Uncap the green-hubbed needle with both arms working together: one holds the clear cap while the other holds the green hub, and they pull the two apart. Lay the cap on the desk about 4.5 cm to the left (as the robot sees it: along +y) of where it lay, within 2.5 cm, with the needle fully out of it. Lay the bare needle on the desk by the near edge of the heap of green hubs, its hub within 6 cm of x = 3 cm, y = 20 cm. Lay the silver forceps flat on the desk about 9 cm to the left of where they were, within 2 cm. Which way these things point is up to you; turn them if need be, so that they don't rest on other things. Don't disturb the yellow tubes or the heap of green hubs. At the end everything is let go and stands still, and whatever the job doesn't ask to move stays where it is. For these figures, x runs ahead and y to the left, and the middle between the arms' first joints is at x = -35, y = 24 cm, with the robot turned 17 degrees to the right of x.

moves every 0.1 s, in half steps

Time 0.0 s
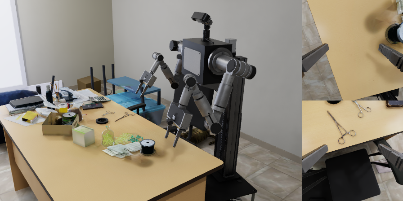C520 R473682776449584480464501593092e543672817 L520676581470595489466500594092e577662594

R491504490501496496495
R482508481503490492495
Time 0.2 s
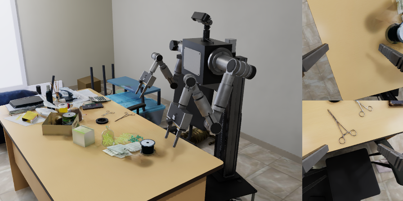C520 R473682775451585480463501593090e542672816 L520676581470595489466500594092e577662595

R464516459508480484484
R448526439513470477486
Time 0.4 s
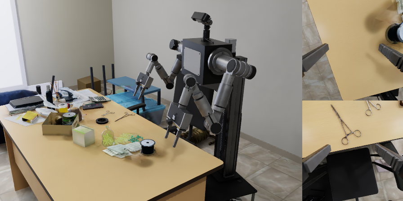C520 R468686769461590478453501588079e530671812 L520676581470595489466500594092e577662595

R432528424518464475476
R427534418522460470481
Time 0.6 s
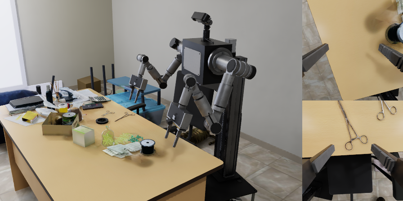C520 R461690761475595480441501581064e516668805 L520676581470595489466500594092e577662595

R426536418525460471474
R426538418527460473480
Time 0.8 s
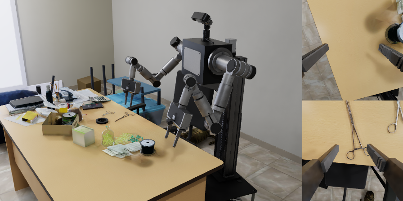C520 R453695752488598487429501570048e504662797 L520676581470595489466500594092e577662595

R435540427525466479477
R440542438523470485484
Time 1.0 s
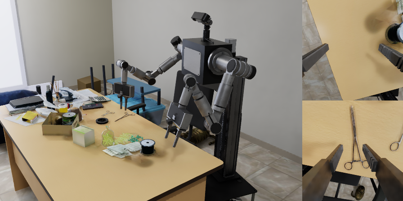C520 R446700744497600494421501561034e496655788 L520676581470595489466500594092e577662595

R460536458513480492490
R480530480508492496495
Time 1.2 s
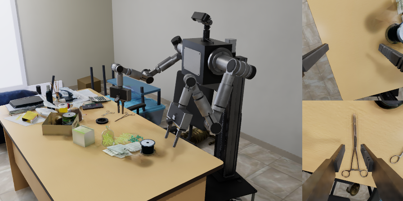C520 R443704740500600498417501556028e493651783 L520676581470595489466500594092e577662595

R490518492
R496510499
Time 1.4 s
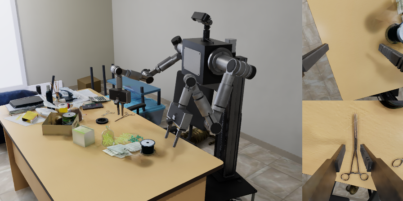C520 R443706739501600499417501555027e493651782 L520676581470595489466500594092e577662595

R497502503
R497496503
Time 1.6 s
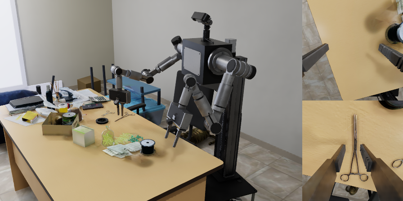C520 R443707739500600499416501555027e493651782 L520676581470595489466500594092e577662595

R497496501
R497496501
R496496501
R496496501
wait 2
R498512506
R497524508
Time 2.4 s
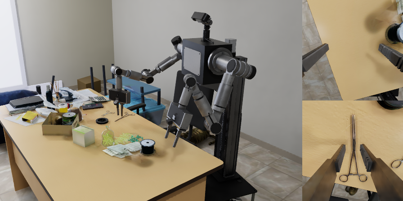C520 R442708740500600499417500555027e493651783 L520676581470595489466500594092e577662595

R498526506
R499522504
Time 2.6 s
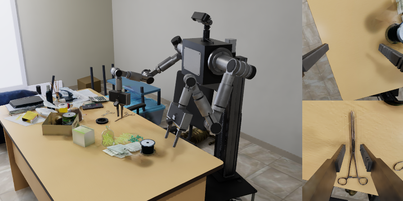C520 R442710741500600499417500555027e493652783 L520676581470595489466500594092e577662595

R499516502
R499512502
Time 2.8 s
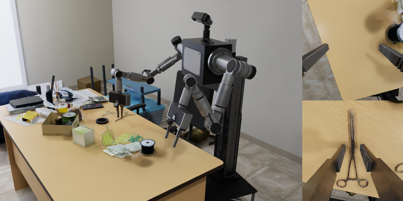C520 R442712741500600499417500555027e494653783 L520676581470595489466500594092e577662595

R500508500
R500506500
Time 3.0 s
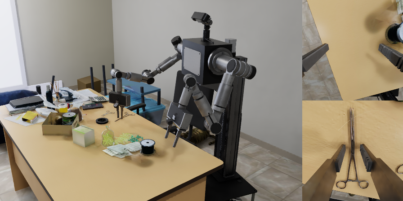C520 R442713741500600499417500555027e494653784 L520676581470595489466500594092e577662595

hold
hold
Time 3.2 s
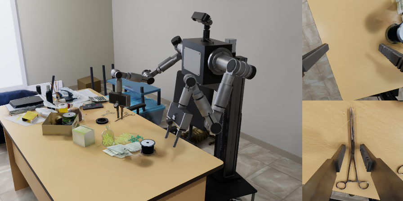C520 R442713741500600499417500555027e494653784 L520676581470595489466500594092e577662595

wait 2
R500502500
R500504500
R500504500500498500473
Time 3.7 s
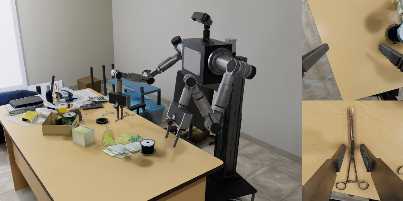C520 R442714741500600499416500555022e494653784 L520676581470595489466500594092e577662595

R500502500500498500473
R501500498500500500484
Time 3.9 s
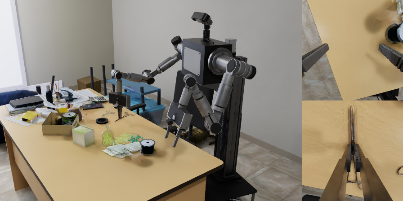C520 R442714741500600499416500554006e494653784 L520676581470595489466500594092e577662595

R500500500500500500494
R500500500500500500494
R500500500500500500494
R502482494
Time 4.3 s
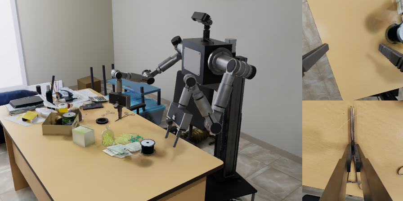C520 R442713741500600500416500554006e494653783 L520676581470595489466500594092e577662595

R505464491
R529464462
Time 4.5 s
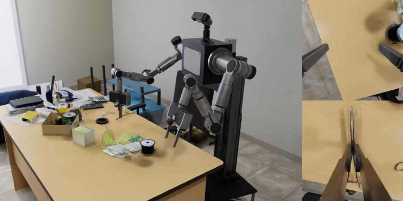C520 R444710739500600500416500555006e494652782 L520676581470595489466500594092e577662595

R550470431
R554492426
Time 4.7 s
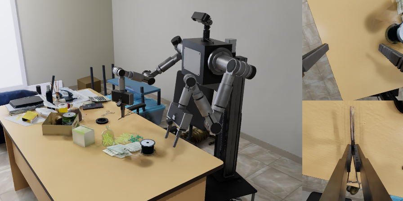C520 R449707731500600500416500555006e496653777 L520676581470595489466500594092e577662595

R550512431
R533522457
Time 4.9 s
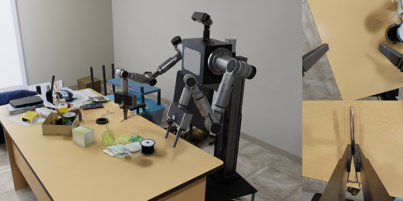C520 R453708726500600500416500554006e498653774 L520676581470595489466500594092e577662595

R517528476
R507524492
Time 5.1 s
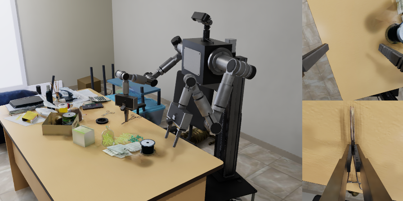C520 R455711723500600500416500554006e500654772 L520676581470595489466500594092e577662595

R503516497
R503510499
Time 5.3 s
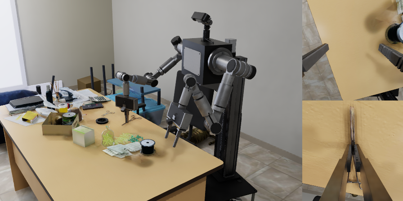C520 R456713722500600499416500554006e500655772 L520676581470595489466500594092e577662595

R500506500
hold
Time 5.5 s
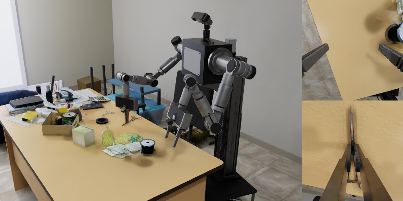C520 R456713722500600499416500554006e500655772 L520676581470595489466500594092e577662595

hold
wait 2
R500500500500500500514
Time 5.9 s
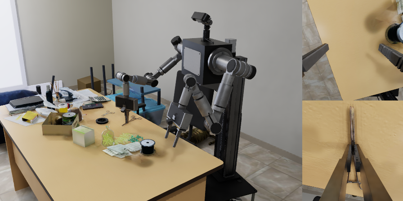C520 R456713722500600499416500554009e500655772 L520676581470595489466500594092e577662595

R500500500500500500514
R500502500500500500509
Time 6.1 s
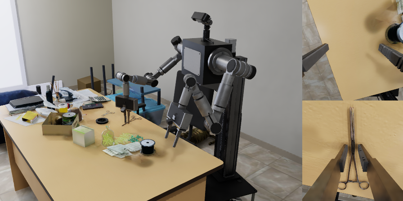C520 R456713722500600499416500554019e500655772 L520676581470595489466500594092e577662595

hold
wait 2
R500484500
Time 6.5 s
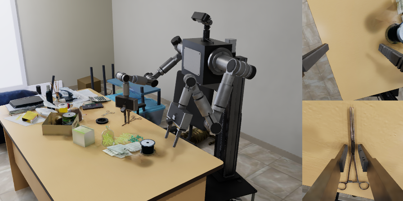C520 R456713723500600500416500554019e500655772 L520676581470595489466500594092e577662595

R500468500
R487446489497516501500
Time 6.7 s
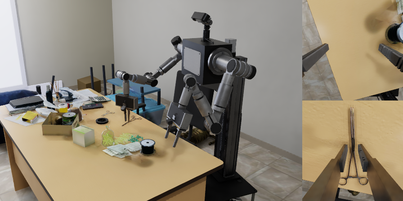C520 R455709722500600500417500556019e499653771 L520676581470595489466500594092e577662595

R475430476492532504500
R459450462489548507508
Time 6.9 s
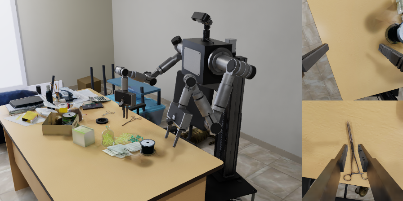C520 R452702719498600496427501568022e497651769 L520676581470595489466500594092e577662595

R449476454488562510508
R444488448489564513508
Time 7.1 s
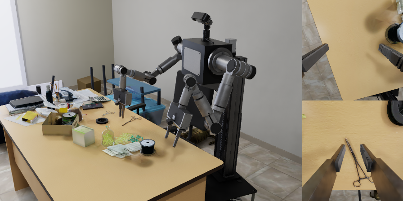C520 R446700714492599493446502584029e497648765 L520676581470595489466500594092e577662595

R444496448491564514505
R444500448493566514507
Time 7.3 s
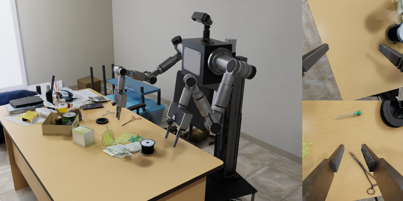C520 R440700709486599493470502595033e498645761 L520676581470595489466500594092e577662595

R444504448495564515505
R451512454497558514506
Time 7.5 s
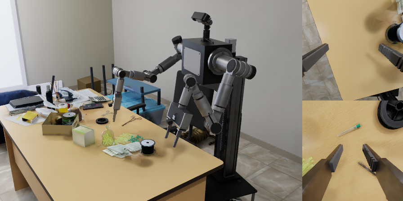C520 R434701704479598496494503600038e498641755 L520676581470595489466500594092e577662595

R456516458497552514500
R472524471499534508500
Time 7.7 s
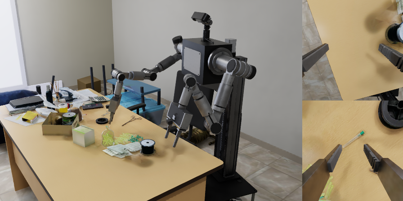C520 R430704699474597499512504599040e497637751 L520676581470595489466500594092e577662595

R483524483501518504500
R492518493501508503500
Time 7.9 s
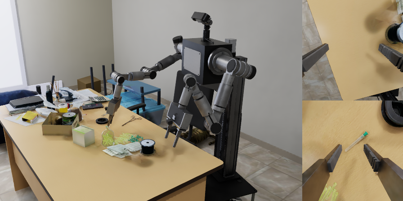C520 R428706698473596501517503598040e497634749 L520676581470595489466500594092e577662595

R497510497
R501506498
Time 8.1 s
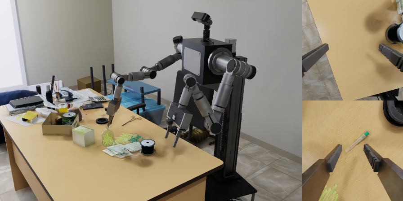C520 R428707698473596501517503598040e497633749 L520676581470595489466500594092e577662595

Re508504496
hold
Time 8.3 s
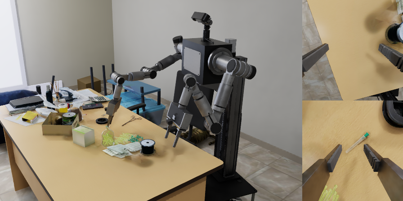C520 R428707698473596502518503598040e497633748 L520676581470595489466500594092e577662595

hold
hold
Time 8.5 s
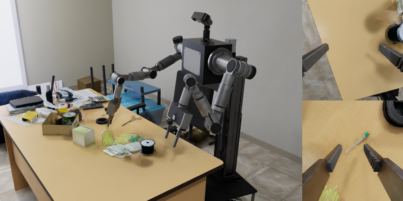C520 R428707698473596502518503598040e497633748 L520676581470595489466500594092e577662595

hold
R497510503
R494520506
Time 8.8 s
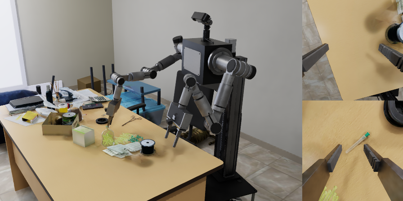C520 R428708698473596502517503598040e497633748 L520676581470595489466500594092e577662595

R496522505500498500500
R497520503
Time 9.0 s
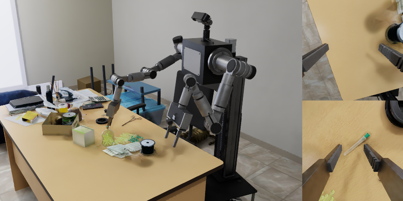C520 R427711699472596502517503599040e497633749 L520676581470595489466500594092e577662595

R499514502
R500510500
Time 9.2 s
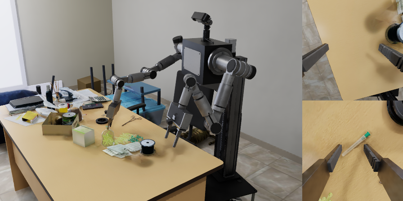C520 R427712699473596502516503599040e497634749 L520676581470595489466500594092e577662595

R498506499
R500504500
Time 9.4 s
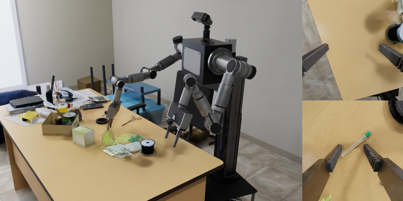C520 R427713699473596502516503599040e497633749 L520676581470595489466500594092e577662595

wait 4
R500502500
hold
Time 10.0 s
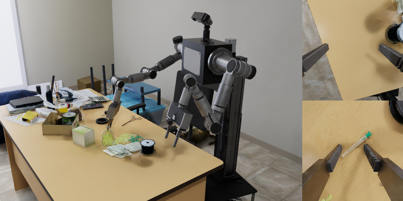C520 R427713699473596501516503599040e497634749 L520676581470595489466500594092e577662595

R500502500500500500470
R500502500500500500470
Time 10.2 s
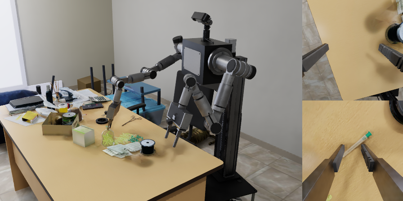C520 R427713699473596501516503599024e497634749 L520676581470595489466500594092e577662595

R500502500500500500470
R500500500500500500482
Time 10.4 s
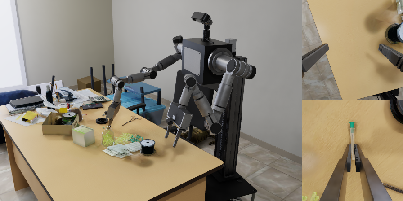C520 R427713699473596501516503599005e497634749 L520676581470595489466500594092e577662595

R500500500500500500494
hold
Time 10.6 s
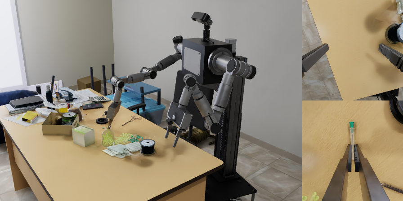C520 R427713699473596501516503599004e497634749 L520676581470595489466500594092e577662595

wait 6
R500484500 L495500513500506500500
R500468500 L491500524499512502500
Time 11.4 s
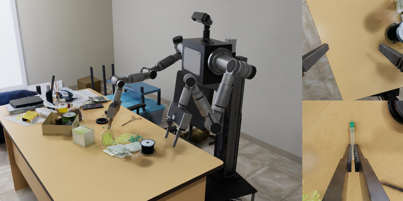C520 R428712699473596502517503599004e497634749 L519676583469595490469500595092e577662595

R511442500500490500496 L478500554499526504492
R520420499500480500496 L469500580498540506492
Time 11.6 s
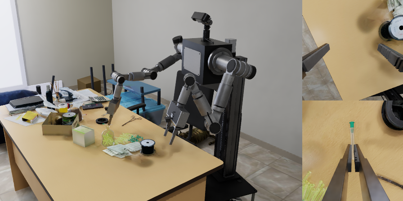C520 R428704699472596500511503599004e498636750 L516676589467594493480501598088e576662596

R547440500501458498496 L461500603500552506487
R569462497501438498496 L456500616502558507489
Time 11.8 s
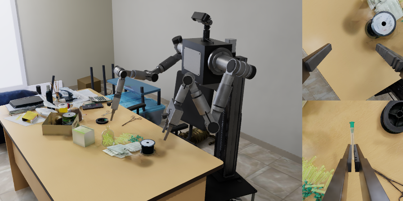C520 R434697698473596494491503600004e501641752 L512676601464593500501501600080e575663598

R575482497502432501496 L454498622502558507486
R575498497502432501496e541556523 L456500622502558507489
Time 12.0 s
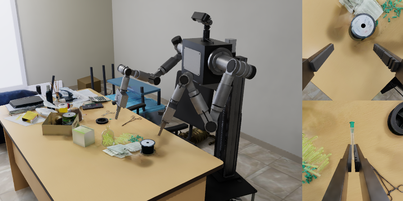C520 R442695698475596488465502594004e505647755 L507677615463592509524500597071e573662601

R575504497500432500496e536546524 L456502622504560508486
R576502496500430500496 L455502620504560508489
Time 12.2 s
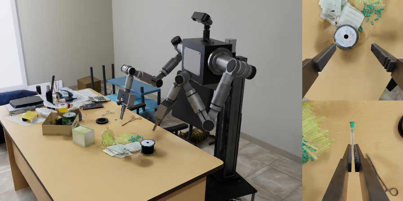C520 R448695697477596483447502585004e508651756 L503677625463591517541500591065e571662602

R575502497502430501496 L455506620504558508486
R577502498502432501496 L456508620506558506489
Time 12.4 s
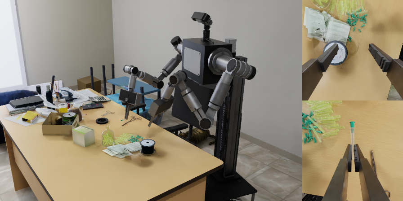C520 R458695697484596477422501562004e510655760 L497678641466590528565500576055e566660605

R575502497502430501496 L456512620507558505486
R575502497500430500496 L456516620507558505489
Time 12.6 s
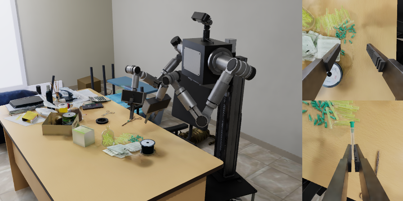C520 R467695696490596474408501539004e511657763 L492680655472588538580500559046e562657607

R571504498500434500496 L456520620507558505486
R567506497502438501496 L455522618508558503489
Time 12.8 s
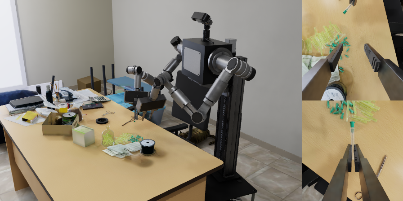C520 R474696696496596472401500514004e511659765 L488683668481587545592500539038e556653611

R549508499500454500496 L462530605508550501488
R534510500500470500496 L467536590506542500492
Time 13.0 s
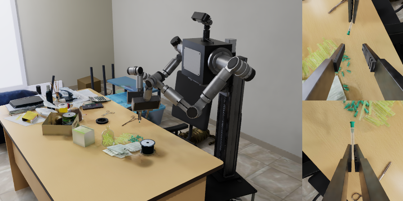C520 R479697696501596472400500499004e511659766 L484686678489586551598499522031e551648615

R519510500500484500496 L478532560504528501494
R506510500500494500496 L490532528502512501500
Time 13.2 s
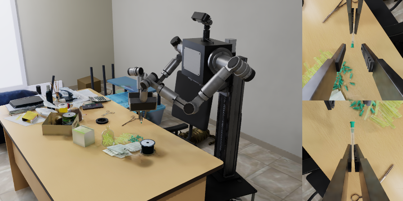C520 R481698696502596472400500494004e511660767 L482689684493585553599500513028e548645618

R503506499 L496522511
L499512502
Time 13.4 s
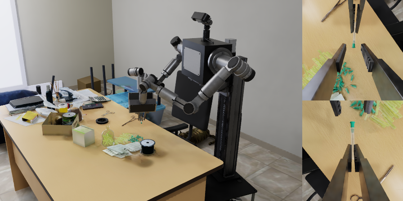C520 R481698696502596472400500494004e512660767 L481691685494585553599500512028e548645618

L499506502
hold
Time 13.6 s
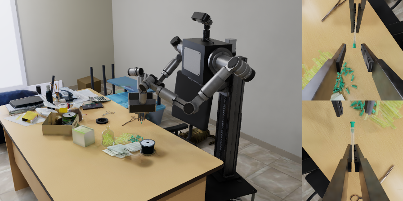C520 R481698696502596472400500494004e512660767 L481691685493585553599500512027e548645618

hold
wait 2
L501510504500504500500
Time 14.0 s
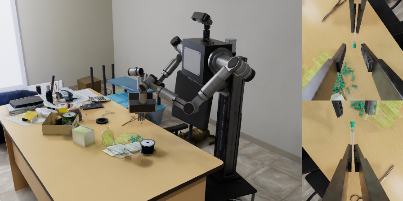C520 R481698696502596472400500494004e512660767 L481692685494585553599500511027e548645619

L501522509500508500500
L500522506500508500500
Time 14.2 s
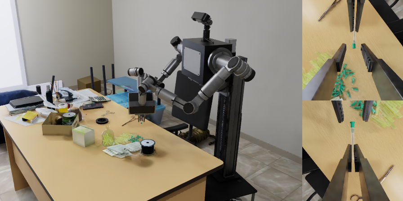C520 R481698696502596472400500494004e512660767 L481695686496585553600500508027e548645619

L501520504
L499514504
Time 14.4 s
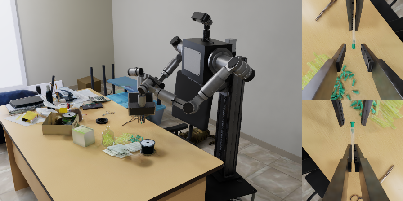C520 R481698696502596472400500494004e512660767 L481696686496585553600500507027e548645620

L499510502
L500508500
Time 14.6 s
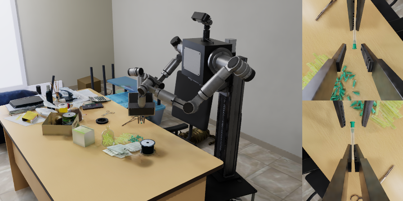C520 R481698696502596472400500494004e512660767 L481697686496585553600500507027e548645620

L500506500
hold
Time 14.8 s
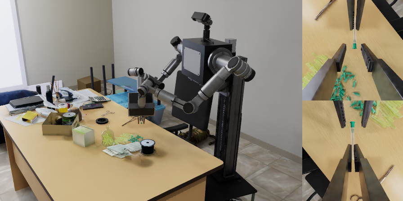C520 R481698696502596472400500494004e512660767 L481698686496585553600500507027e548645620

hold
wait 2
L503500499
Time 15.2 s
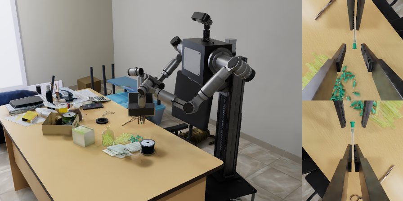C520 R481698696502596472400500494004e512660767 L481698686496585553600500507027e548645620

L505502498
L503502499500500500473
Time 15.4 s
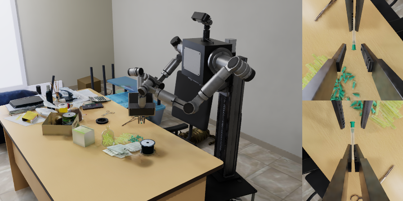C520 R481698696502596472400500494004e512660767 L481698687496584553600501507022e548646620

L500500500500500500473
L500500500500500500484
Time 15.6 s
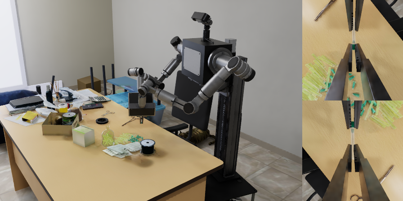C520 R481698696502596472400500494004e512660767 L481698687496584553600501507005e548646620

hold
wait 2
R500500506 L500500494
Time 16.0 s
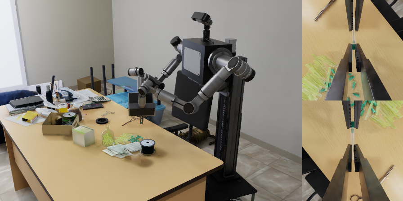C520 R481698696502596472400500494004e512660767 L481698687496584553600501507005e548646620

R498500510 L502500490
R499500521 L500500481
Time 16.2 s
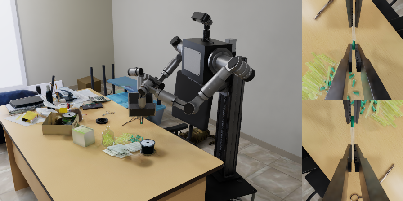C520 R481698697502596472400500494004e512660768 L482698686496585553600501507005e548646619

R499500527 L501500473
R497500531 L503500469
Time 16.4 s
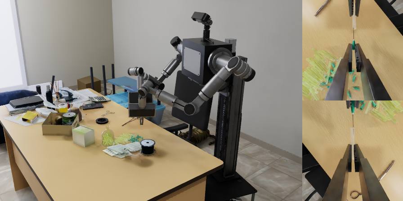C520 R481698701502596472400500494004e512661770 L482698682496585553600501507005e549646617

R497500531 L503500467
R500500519 L500500481
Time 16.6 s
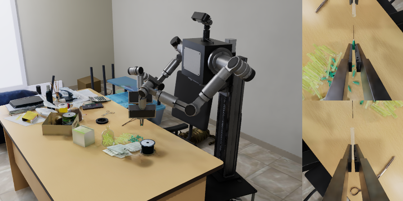C520 R480698704502596472400500494004e512662772 L482698679496585553600501507005e550647615

R501500504 L499500496
hold
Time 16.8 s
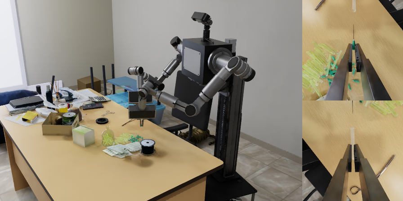C520 R480698704502596472400500494004e512662772 L482698678496585553600501507005e550647615

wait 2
R486500497500510500496 L506500494500496500496
R475500493500518500497 L512500490500492500496
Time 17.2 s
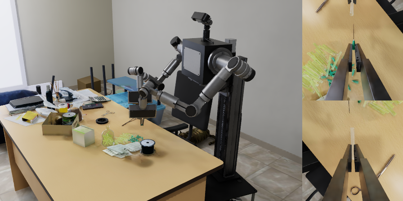C520 R480698704501596472400500496004e512662772 L482697679495584553600501507005e550648615

R448500485500538500497 L525502477500486500496
R423500478500556500496 L536504466500478500496
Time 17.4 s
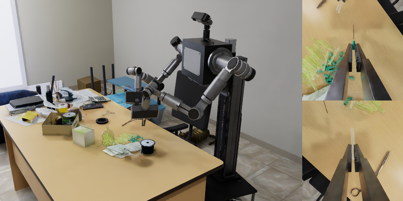C520 R474699702498596472401501510004e511661770 L485697676492584553599501513005e554651613

R411498474499562502496 L543508458500472500496
R408498473499566502496 L549512452500468500496
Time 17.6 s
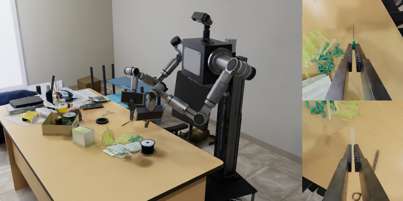C520 R462699699489596475408500540004e509658765 L490698670485584552596501527005e563658609

R406502472500568500497 L551524454500470500496
R406502472500566500496 L545534457499474497496
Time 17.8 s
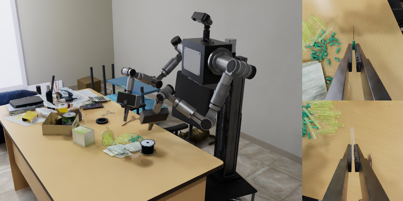C520 R452699696483596478422501563004e507653760 L495701665479584549593501537005e571664607

R410514474500564500496 L532536471499482497496
R415528476500562500496 L518532485500490500496
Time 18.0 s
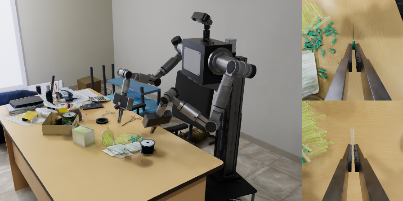C520 R442702694479596483440501580004e504648756 L498704663477585548591501542005e577666607

R440540483500542500496 L512528491
R465546490502524501496 L506524496
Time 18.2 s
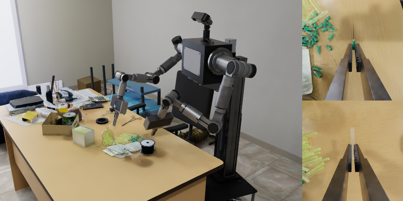C520 R436706692476596486452501588004e502644753 L499707662477585548590500544005e579668607

R483536494499512502496 L501516498
R494526498500504500497 L500512500
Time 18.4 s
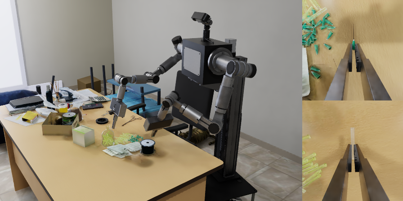C520 R435710691476596487455500589004e502643752 L499709662477585548590500544005e580668606

R496518499 L500508500
R498512499 L500506500
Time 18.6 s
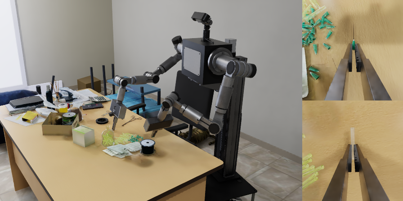C520 R435712691476596488455500589004e502643752 L499710662477585548590500544005e580668607

R500508500 L500506500
R500506500 L500504500
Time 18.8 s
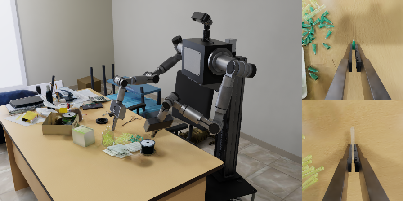C520 R435712691476596488455500589004e502643752 L499710662477585548590500544005e580668607

hold
hold
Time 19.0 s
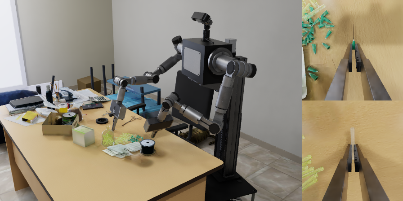C520 R435713691476596488455500590004e502643752 L499710662477585548590500544005e580668607

hold
hold
R500500500500500500518 L500500500500498500518
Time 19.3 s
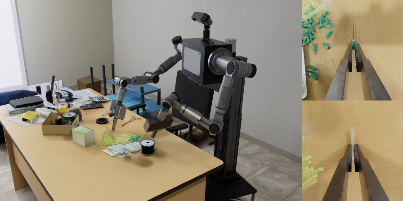C520 R435713691476596488455500590007e502643752 L499710662476585548590500544008e580668607

R500500500500500500518 L500500500500498500518
R500500500500500500512 L500500500500500500511
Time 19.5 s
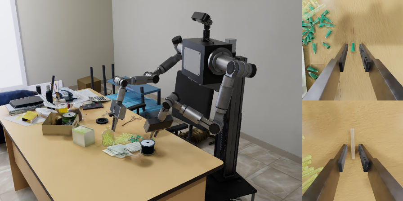C520 R435713691476596488455500590021e502643752 L499710662476585547590500544022e581668607

hold
hold
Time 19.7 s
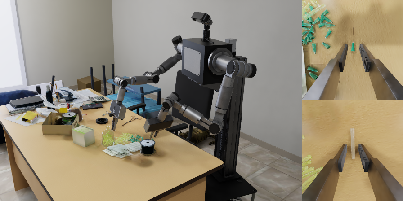C520 R435713691476596488455500590022e502643752 L499710662476585548590500544022e581668607

hold
R500488500 L500490500
R500476500 L500476500
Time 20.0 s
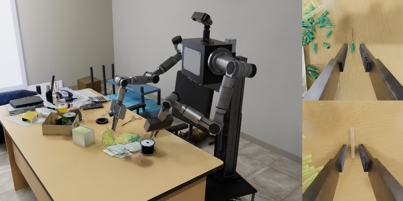C520 R435712692476596488456500590022e502642752 L500709662477585547590500544022e580668607

R503454503500500500507 L502454494500500500507
R507436505500500500507 L503436491500500500507
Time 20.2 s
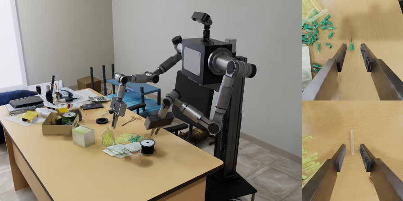C520 R436706692476596488456500590027e502642752 L500704661477585547590500544028e579667606

R516430508499500502523 L508430484499500502523
R526432511499500502520 L511432476499500502520
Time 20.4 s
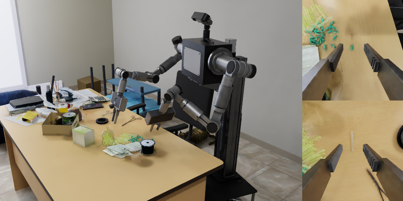C520 R437697693475596487456501590043e502642752 L501696659476585548590500544044e577666605

R522450510500498500521 L509448480500500500521
R518468509501498498511 L506466483500500500511
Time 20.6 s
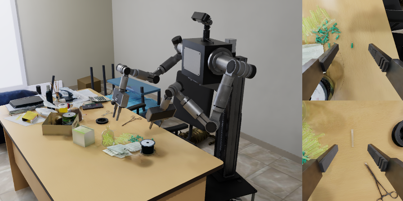C520 R440693694475596487455500589057e502643752 L502691657476585548590500544057e575665604

R509484503500500500505e510500491 L503484491500500500505
R502496501e509500493 L501496498
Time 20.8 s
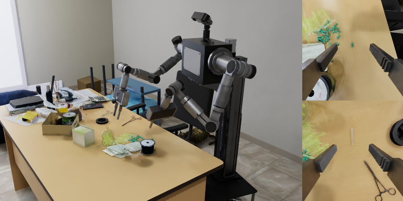C520 R440691694475596487455500590059e503643751 L502690657476585548590500544060e575664603

hold
hold
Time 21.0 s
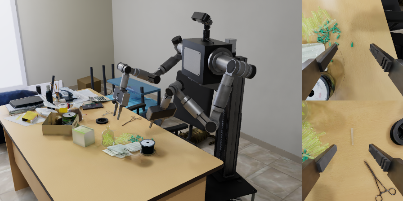C520 R440691694475596488455500590059e503643751 L502690657476585548590500544060e575664603

hold
hold
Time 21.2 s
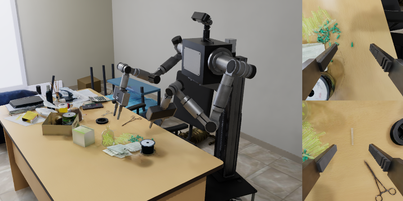C520 R440691694475596488455500590059e503643751 L502690657476585548590500544060e575664603

hold
hold
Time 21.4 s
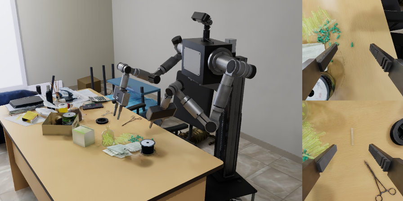C520 R440691694475596488455500590059e503643751 L502690657476585548590500544060e575664603

hold
hold
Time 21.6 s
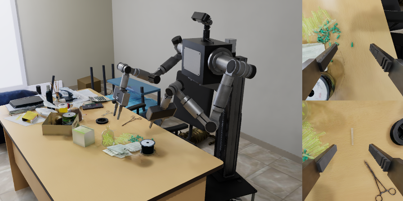C520 R440691694475596488455500589059e503643751 L502690657476585548590500544060e575664603

hold
hold
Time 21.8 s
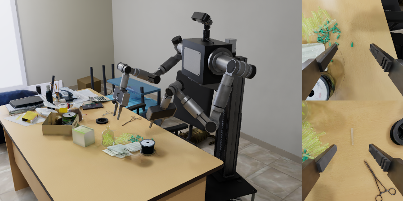C520 R440691694475596488455500589059e503643751 L502690657476585548590500544060e575664603

hold
hold
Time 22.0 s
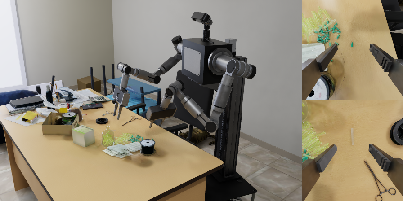C520 R440691694475596488455500589059e503643751 L502690657476585548590500544060e575664603

done
